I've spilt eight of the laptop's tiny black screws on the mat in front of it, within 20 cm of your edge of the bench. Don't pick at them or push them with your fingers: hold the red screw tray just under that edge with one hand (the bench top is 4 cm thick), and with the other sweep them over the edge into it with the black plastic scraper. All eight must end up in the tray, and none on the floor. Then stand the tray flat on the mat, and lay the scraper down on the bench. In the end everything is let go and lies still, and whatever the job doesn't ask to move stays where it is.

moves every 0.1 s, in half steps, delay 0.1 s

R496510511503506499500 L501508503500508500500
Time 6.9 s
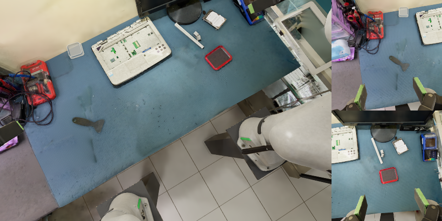C579 R567608341479590538586499551088e627558207 L407606256478589541589501547087e492558132

R490520522505512499500 L500516504500516500500
R480546546511526497484 L500534512501530498491
R472560563514536496484 L498546515502540497491
R466574578519542495472 L498554520502548497485
R461576582520546493483 L496556519504550498493
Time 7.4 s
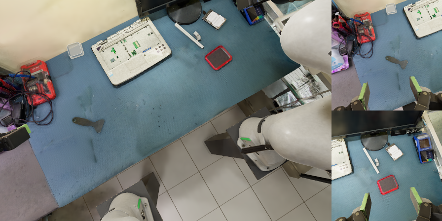C579 R562618351489587548595495531073e615551212 L408614258489589545597500523077e484556131

R466580573520546493473 L496556519504550498486
R470580566520546493481 L497556517503552499493
R481578544522546494482 L497556517501552498487
R485584526522548494491 L496556519501552498494
R492594498522550494486e346548509 L493560519502552497489
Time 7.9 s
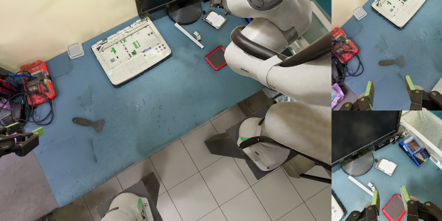C579 R555638365515578561599489489040e580541227 L408629262513588546597499475059e463550133

R498602483525552494494e354566496 L494560518502550497495
R512608456525554494494e375580473 L494560518502550497491
R520610438523554493500e398584464 L497560517501552498495
R524600424520546493500 L496564519502552497494
R522588423519540495500 L496566519502550497500
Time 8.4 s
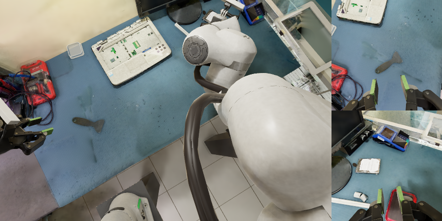C579 R558663356546565561583491446029e551556225 L408645266534587535574498432047e441545146

R521578429515536497500 L494568518502550497500
R519572437513534498500 L494568518501552498500
R514556453510528499500 L492570518501552498500
R512548460508522498500 L492572518501552498500
R506532474506514497500 L494574518502550497500
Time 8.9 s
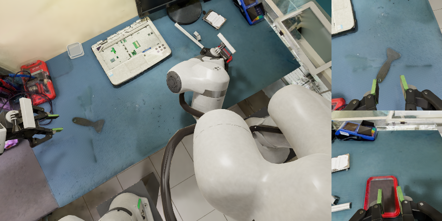C579 R564681339565556551563498423029e543567220 L408663269548586516533499406045e424543168

R504524481504510498500 L494576515499550497500
R502510492 L492570514499548497500
R501504498 L490566513501546498500
L489552510501536498500
L493542508500528500500
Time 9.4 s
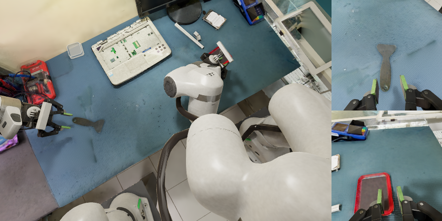C579 R565685335569554549558499419029e541569220 L408681273553585494490500401045e405555183

L494526506500520500500
L495518504500514500500
L496510502500508500500
L497504501
hold
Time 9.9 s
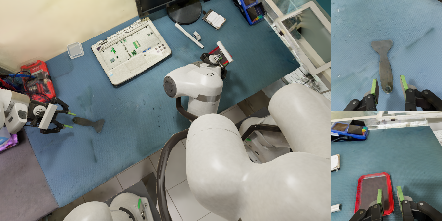C579 R565685335568554549558499419029e540570220 L407687274552585487476500403045e399561188

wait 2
R511518509 L512516500
R521532515500498500500 L522528501
R524538519 L526534504
R516526512 L516524505
R504520500 L506518501
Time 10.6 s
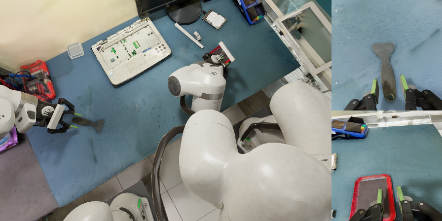C579 R568690338568554549559499419029e536573223 L411691274552585487475500403045e398563189

R501520498 L508518502
R502522501 L510520503
R502518504 L508518502
R502516501 L503514502
R498508499 L502514501
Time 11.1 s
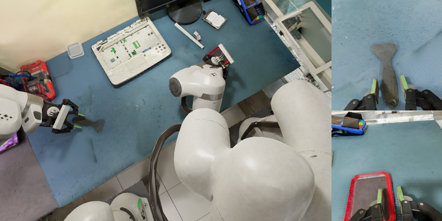C579 R569695339568554549559499419029e533576225 L413695274551585487475500403045e396565190

R498504499 L502516501
L499516502
R501500498502500501472 L499510502500500500460
R501500498502500501472 L499502502500500500460
R501500498500500500475 L499500502500500500460
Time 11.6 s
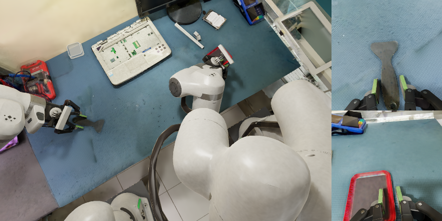C579 R569696339568554549559500419020e532577225 L413698274551585487475500403038e395567191

R500500500500500500485 L500500500500500500466
R500502500500500500495 L500502500500500500469
L500500500500500500469
L500500500500500500469
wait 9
R497486494 L505486503
R495472488 L509472505
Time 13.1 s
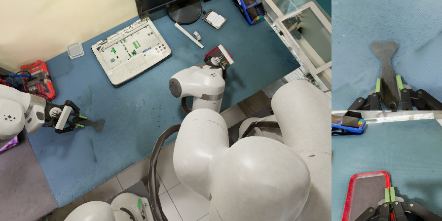C579 R569696339568554550559500419004e534576224 L413698274551585487475500403031e396566191

R486456476500496500497 L521458508500504500490
R480452467500492500497 L530456508500506500490
R457462451500478500497 L554468515502514501490
R440474440500468500497 L569482520502518504490
R427480427501462498497 L582492523502522504490
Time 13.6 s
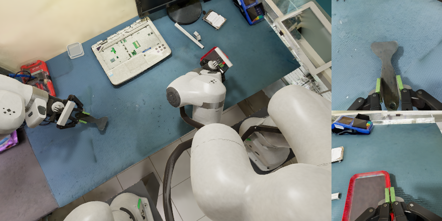C579 R561688331561555557568500427004e545570214 L422689277550585484468501405031e398563192

R427478427501460498497 L582490527502524504490
R425480426500460500497 L580492530502524504490
R430482426500460500497e604490450 L580496533501524505490
R436486419500460500497e605496455 L577502538501526505490
R439490413500458500497 L574504544502526504490
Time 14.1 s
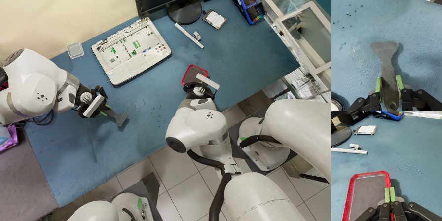C579 R540684311535555576591500458004e571566199 L443688285542588475447501415031e400564203

R451494409500460500497 L568508549501524503490
R458498406500460500497 L567516551501522503490
R468502400500460500497 L565518555502522504490
R476506398500460500497 L564516554502522504490
R487510395500462500497 L552514546501520503490
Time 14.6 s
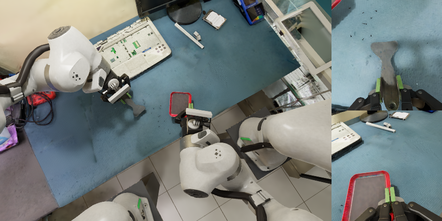C579 R527685285503555584600500496004e597565193 L462691298533589469429502429031e403570221

R491512397500464500497 L542512539501516503490
R496514396500464500497 L528510528501512503490
R496516396502466501497 L518506517499508502490
R499516402502468501497e565512512 L507502509
R497512410503470499497 L502500504
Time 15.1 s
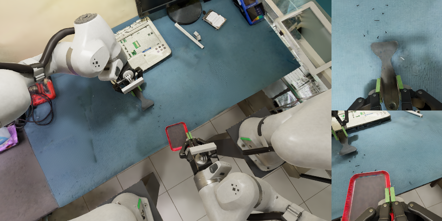C579 R524689257474555580595500530004e618565196 L471693305527590466422500438031e408576232

R496508428502476501497
R497508438500480500497 Le491506495
R497504461500486500497 Le491508495
R497500473500490500497
R498498492
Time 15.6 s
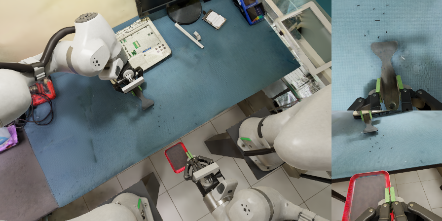C579 R524692240460555573588500548004e627568198 L471693306527590466421500438031e407577232

hold
R499496502
hold
hold
hold
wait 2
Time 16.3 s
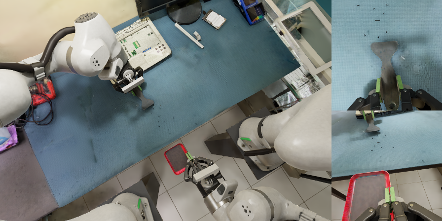C579 R523692239459555573587500549004e627568198 L471693306527590466421500438031e407577232

hold
hold
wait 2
R502530501
R503560499
R498578499
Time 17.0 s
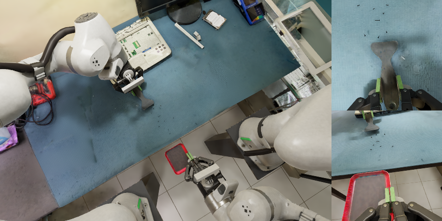C579 R524695239459555573587500549004e626569197 L471693306527590466421500438031e407577232

R494568499
R499546497
R497532510
R492524518
R489524523
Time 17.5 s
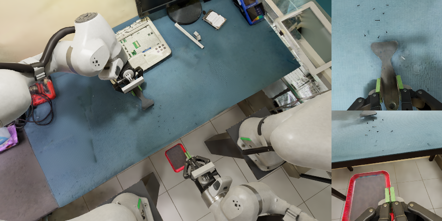C579 R523707240459554573587500549004e621579189 L471693306527590466421500438031e407578232

R493516512
R495508509
R494504510
R493504517
R491504516
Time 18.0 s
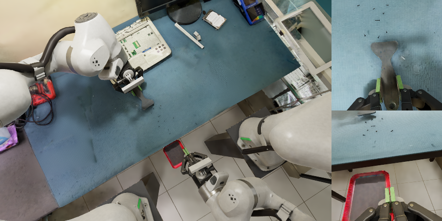C579 R522709243459554573587500549004e619582187 L471693306527590466421500438031e407578232

R492504514
R492504514
R493502512
R497502505
hold
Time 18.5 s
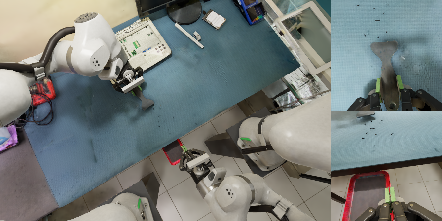C579 R520709247459554573587500549004e617584186 L471693306527590466421500438031e407578233

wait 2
R506502506 L509508505502504501490
R513502510 L517516510503510502490
R511502509 L524520510503510502490
R506502501 L522518506502508501490e503522518
L514508492e491514499
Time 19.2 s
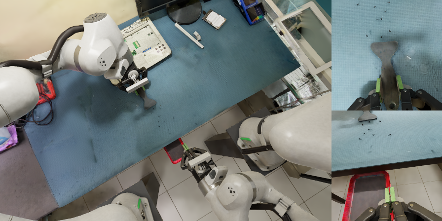C579 R522709248458554573587500550004e618584186 L475696307524591466418500443031e408579235

L512504479502500501490
L513502473
L515498474503500502490
L514500476
L513500473503500502490e488498486
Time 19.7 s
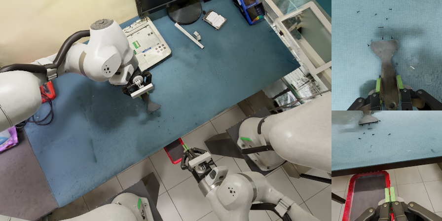C579 R522710248458554573587500549004e618584186 L479696302523591467417500444031e407580234

L513500473e486500485
L515500474504500500490
L514502476
L515500474503502502490
L515500474
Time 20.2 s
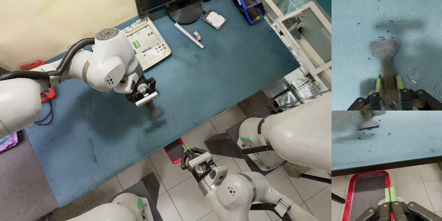C579 R522710248459555573587500549004e618584186 L482697296523592469417501444031e405579231

L514500476503502502490
L514502476
L513500473502502501490
L513500473502502501490
L512500475503502502490
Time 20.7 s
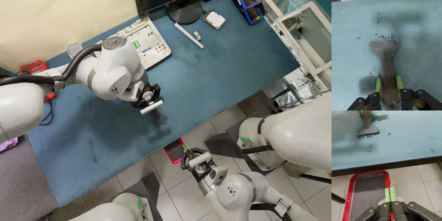C579 R522710248459555573587500549004e618584186 L487696289521593470416501446031e405577229

L512500475
L513500473503502502490
L512502475
L513502473e497496494
L513502473502500501490e497498494
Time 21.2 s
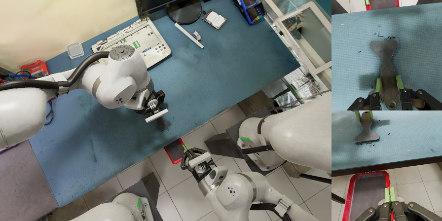C579 R522710248459555573587500549004e618584186 L490696283519594472415502448031e406574228

L513500473503502502490
L512500475
L511502477
L508502482
L507504481
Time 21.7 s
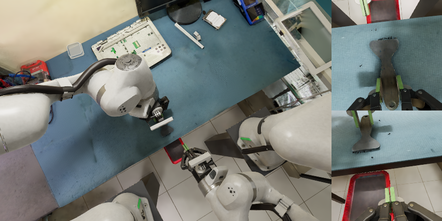C579 R522710248459555573587500549004e618584186 L494696277518594473414502448031e405573227

L505502484
L505502484
L504500486
L504502486503500502490
L505502487
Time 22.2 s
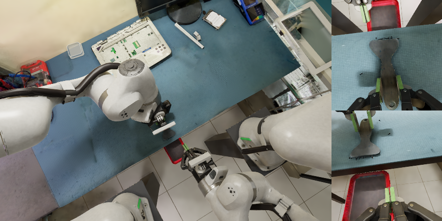C579 R522710248459555573587500549004e618584186 L496697274518594473414502448031e405573227

L506502485
L506502485
L504502489502500501490
L504500486
L505500484503500502490
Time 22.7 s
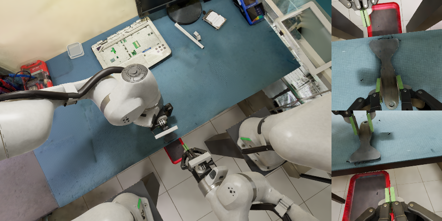C579 R522710248459555573587500549004e618584186 L497697271517595474414502449031e406571226

L504500486
L503502488
L504502486502498501490
L504502489
L502482492505500503490
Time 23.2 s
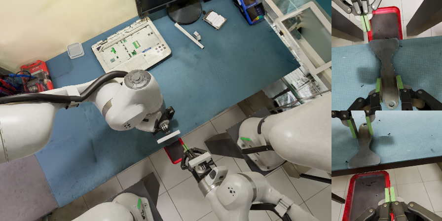C579 R522710248459555573587500549004e618584186 L499697268517596476414502448031e407569225

L498464499509500505490
L493472500506500506490
L495492493e496496491
L500504496e491512504
hold
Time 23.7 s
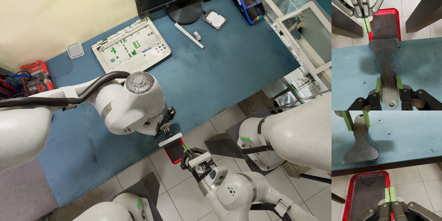C579 R522710248459555573587500549004e618584186 L499692268514597480414502448031e408565221

L498504499
hold
hold
R510500506 L495494516
R519500511 L491488532
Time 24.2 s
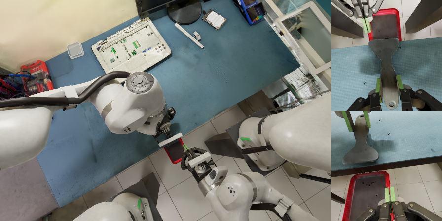C579 R522710248459555573587500549004e618584186 L499692268514597480414502448031e407566222

R528498516 L479486567502500501490
R529498514 L476488588
R529498514 L473496605
R528500516 L473504609497498498490
R524500514 L472512607
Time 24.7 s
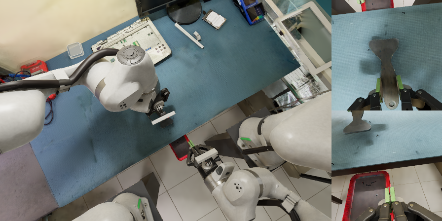C579 R529710252459554573587500549004e621582188 L492690289514597482415502448031e408569226

R521500512 L474514600
R510498506 L480516581
L486514568e501550538
L490510545e495544525
L491508532
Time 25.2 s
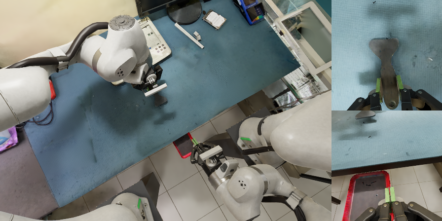C579 R532710254459554573587500549004e623581189 L487693311515597481415502447031e410578236

L496502511
hold
hold
hold
hold
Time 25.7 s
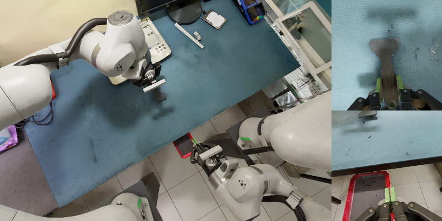C579 R532710254459555573587500549004e623581189 L486693314515597481415503447031e410582238

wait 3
L492510493500492500490
L484518488502484501490
L486520485503486502490
L494514483503490502490
L508506479502496504490e489504491
L515504479e489506491
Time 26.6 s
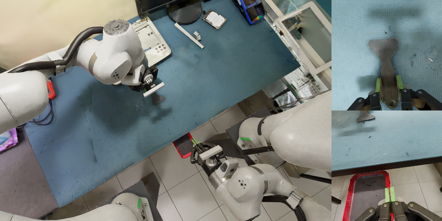C579 R532710254459555573587500549004e623581189 L483697310515597483421502439031e407581235

L516502477504500500490
L515500479
L516500477
L516500477503500502490
L517500480
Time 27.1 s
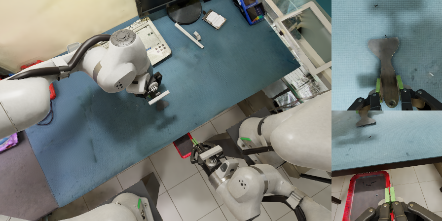C579 R532710254459555573587500549004e623581189 L488697304515598485421503439031e406581234

L516498477
L517498480503502502490e493504496
L516498481e493506496
L518500478503502502490
L518502478
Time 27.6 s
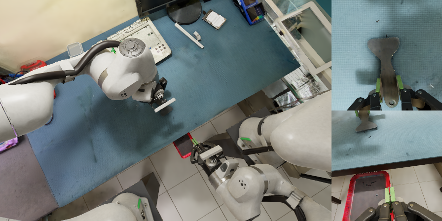C579 R532710254459555573587500549004e623581189 L492697298513598487420502440031e406580233

L517500480502502501490
L517498480503504502490
L517498480503504502490
L519500479503504502490
L518500481
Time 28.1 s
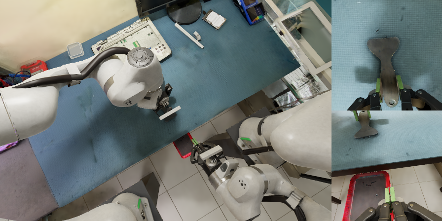C579 R532710254459555573587500549004e623581189 L496697292511599488418502442031e406578233

L517500482504504500490e497506501
L517500480504504500490e496506500
L518500478503504502490
L518500478
L518500481503504502490
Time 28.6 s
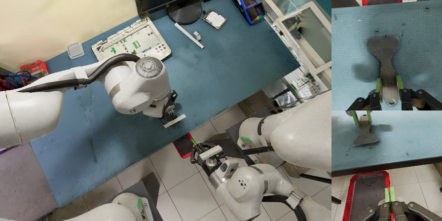C579 R532710254459555573587500549004e623581189 L501697286510599490416503445031e407578233

L514500480
L514500480
L510500483e494508499
L510500487e493510500
L509500489
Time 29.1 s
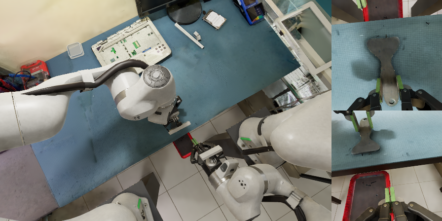C579 R532710254459555573587500549004e623581189 L504697282509599490415502447031e408577233

L509502489
L506500490
L508500491503500499490
L508500491504500500490
L506500490
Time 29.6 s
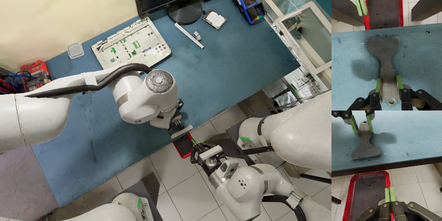C579 R532710254459555573587500549004e623581189 L506698278509599491415503447031e407578233

L507500488
L508498491503500502490
L507498492
L508500491e496508502
L508500491e493512500
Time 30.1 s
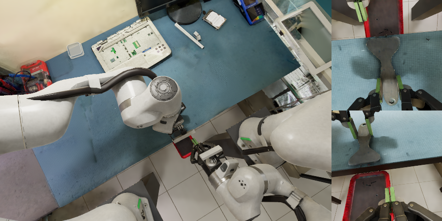C579 R532710254459555573587500549004e623581189 L508697275508599493415503447031e408577233

L508500491503500499490
L509500489
L508498491503500502490
L502480497507500504490
L500462504510500503490
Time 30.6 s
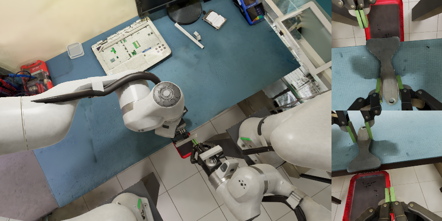C579 R532710254459555573587500549004e623581189 L509697273507600494415503447031e408577233

L498470503507500504490e494486483
L496490500
L501504498
L502500504
hold
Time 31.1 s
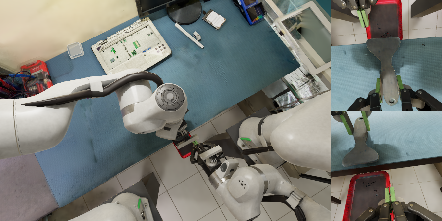C579 R532710254459555573587500549004e623581189 L509693273505600497415503447031e407575231

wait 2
R491500495 L487492499
R483500490 L470484499
R472500484 L436486495
R470502485 L413494491
R470502485 L417506491
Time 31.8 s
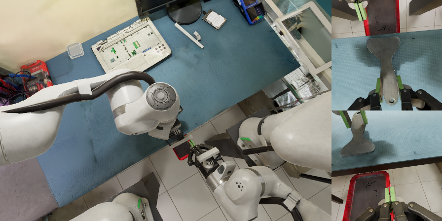C579 R528709252458555573587501550004e622582188 L500691273504600498415503447031e403574225

R470500485 L435514492
R471500483 L464516495
R471500483 L476512497
R470502485 L488504500
R470500485 L494502499
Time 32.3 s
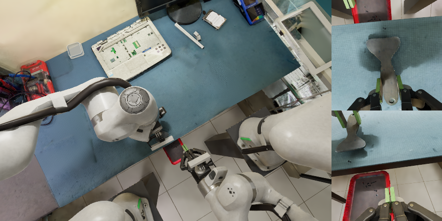C579 R520710247458555573587501549004e618584186 L487694272505600498415503447031e397574213

R473500487
R479500488
R490500494
hold
hold
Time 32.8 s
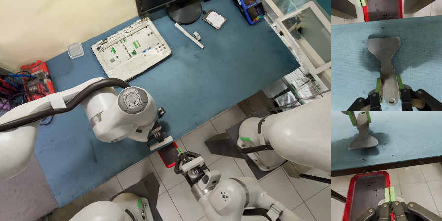C579 R515710244458555573587500549004e614586184 L487694272505600498415503447031e396574213

hold
hold
L502510501497500498490
L502516501491500495490
L502518504490500494490
L502514504490500494490
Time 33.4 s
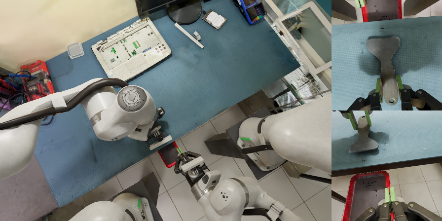C579 R515710244459554573587500549004e614586184 L487696271506600496415503447031e397575214

L500514500488502493490
L503514499486502492490
L501508503483500490490
L502502501479500488490
L502502501477502484490
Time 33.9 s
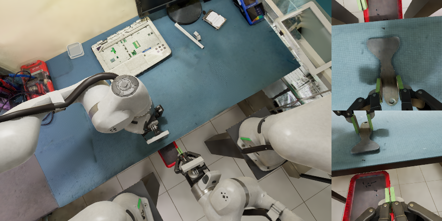C579 R515710244459554573587500549004e614585184 L487698272514598483416503446031e394581217

L502502501477502484490
L501500503476502486490
L499500502476502486490
L499502502486502492490
hold
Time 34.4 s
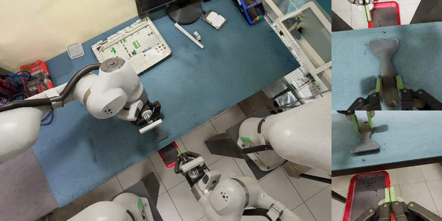C579 R515710244459554573587500549004e614585184 L487698272525590464416502446031e392589219

hold
hold
hold
L502494497514502508490
L504488493527504513490
L508490486521502512490
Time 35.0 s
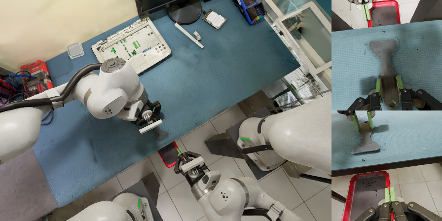C579 R515710244459554573587500549004e614585184 L487698272522593469415503448031e392589219

L506496482507498504490
L505502491
L508500491
L510498487502500501490
L510498487
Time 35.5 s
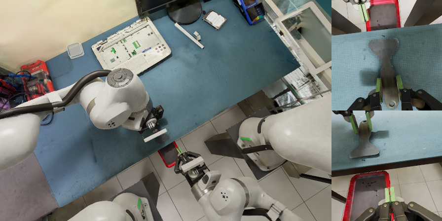C579 R515710244459555573587500549004e614585184 L489697269518595476414503448031e393584216

L507498488
L507498488
L506498490503500499490
L505498487
L505498484
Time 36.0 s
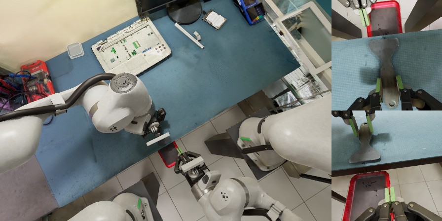C579 R515710244459555573587500549004e614585184 L490697267518596477414504449031e393583216

L505498487501500503490
L508496491
L509496489
L504480493503498502490
L499464497508498502490
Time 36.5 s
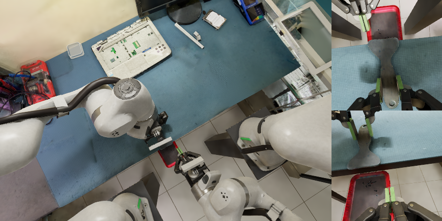C579 R515710244459555573587500549004e614585184 L492697264517596479414503449031e393582215

L482462499507496504490
L469476498502494501490
L441492502498488499490
L421496505497484498490
L398496508498482496490
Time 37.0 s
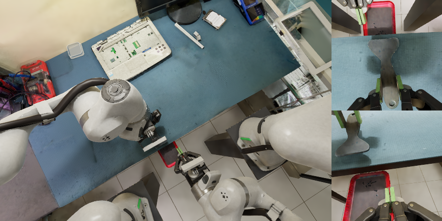C579 R515710244459555573587500549004e614585184 L483692265516597484418504443031e391578204

L393496509498480496490
L397496509497480498490
L406496510495482497490
L428498511495484497490
L442498508498488496490
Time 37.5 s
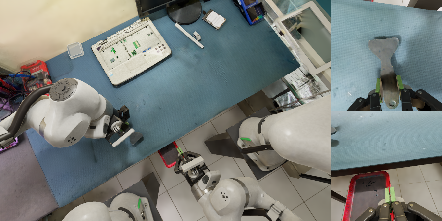C579 R515710244459555573587500549004e614585184 L456692268520597485430504429031e388578184

L464498502499492497490
L471496502498494499490
L488498500
hold
L507498500
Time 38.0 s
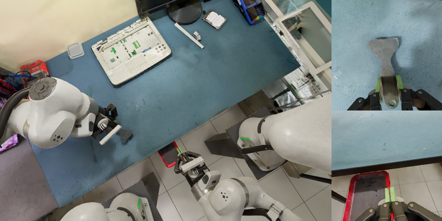C579 R515710244459555573587500549004e614585184 L447692270522597486434504425031e388579179

L504498498
hold
hold
hold
hold
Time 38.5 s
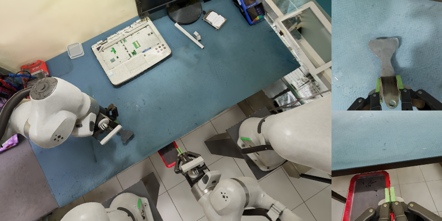C579 R515710244459555573587500549004e615585184 L448692269522596485435504424031e388579180

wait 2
R507500488 L500514500499500497490
R515500474 L500528500
R523496460 L501532503499500497490
R525490457 L501524505
R517470471 L500516504
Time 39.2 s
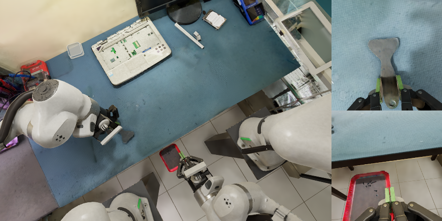C579 R518710238459555573587500549004e617582186 L448696269524596484434504425031e387581181

R508452486 L499514502
R501432498 L501510503
R500426500 L501504503
R496426507 L501502503500500500519
R496434511 L499502502500500500519
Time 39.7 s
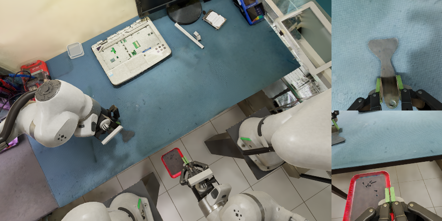C579 R520696235459555573587500549004e622573193 L448698269524596484434504425031e386582182

R482456531 L499502502500500500519
R473476547e499506495 L500502500500500500513
R458494568e478526473 L502502501500500500505
R450498577
R450500582 L499484502
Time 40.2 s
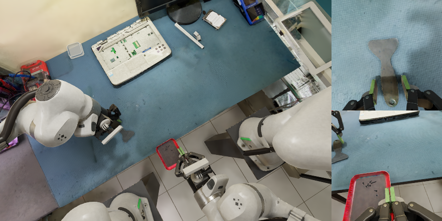C579 R514688246459555573587500549004e622571194 L448698269524596484434504425050e387582182

R452502578 L499466502
R454502575 L493434508
R456502571 L488418512
R467512552 L484420516
R476520537 L484430516
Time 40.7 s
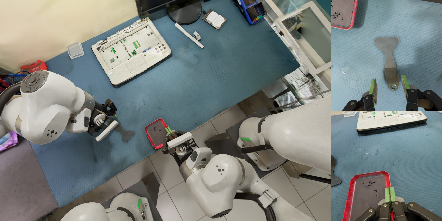C579 R502689266459555573587500549004e607579186 L446685272524596485435505424050e388579179

R487526513 L491454511
R493526505 L494466506
R498520499 L498486499
R499512502 L498494499
R497504501
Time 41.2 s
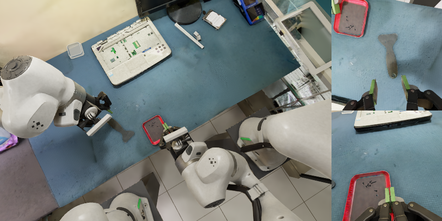C579 R500695270459555573587500549004e600586182 L444675275524596485435504424050e389576177

hold
hold
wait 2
R500500500502500501517
R500502500500502500517
R500500500500502500515
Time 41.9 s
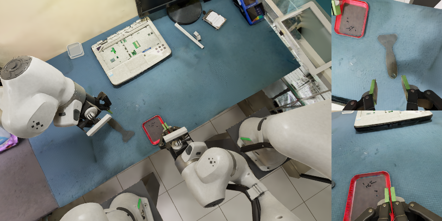C579 R500695270459555573587500549005e599586182 L444675275524596484434504425050e389576177

R500502500500500500505
R503482499
R504464498
R516442484
R527434474
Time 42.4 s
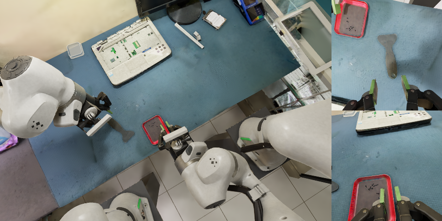C579 R500692270459554573587500549021e601585183 L444675275524596484434504425050e389576177

R537434464
R542440464
R532460473
R522472483
R507488495
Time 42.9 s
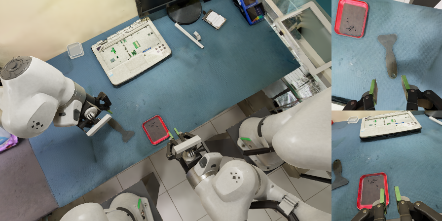C579 R508677261458554573587500549021e621569195 L444675275524596484434504425050e389576177

R502496501
hold
hold
hold
hold
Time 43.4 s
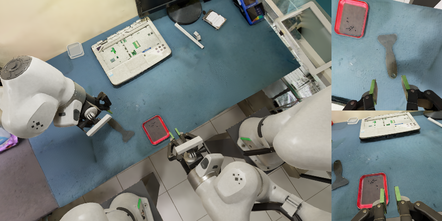C579 R508676261459554573587500549021e623568196 L444675275524596484434504425050e389576177

hold
hold
hold
hold
hold
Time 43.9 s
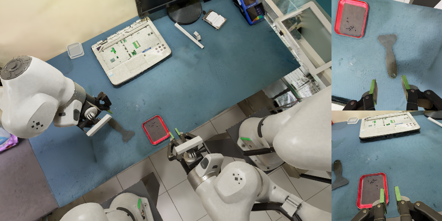C579 R508676261459554573587500549021e623568196 L444675275524596484434504425050e389576177

hold
hold
hold
hold
hold
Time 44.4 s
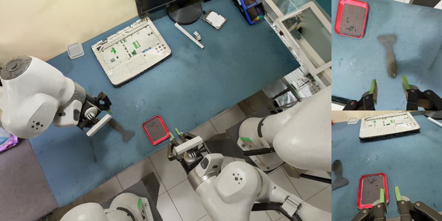C579 R508676261459554573587500549021e623568196 L444675275524596484434504425050e389576177

done
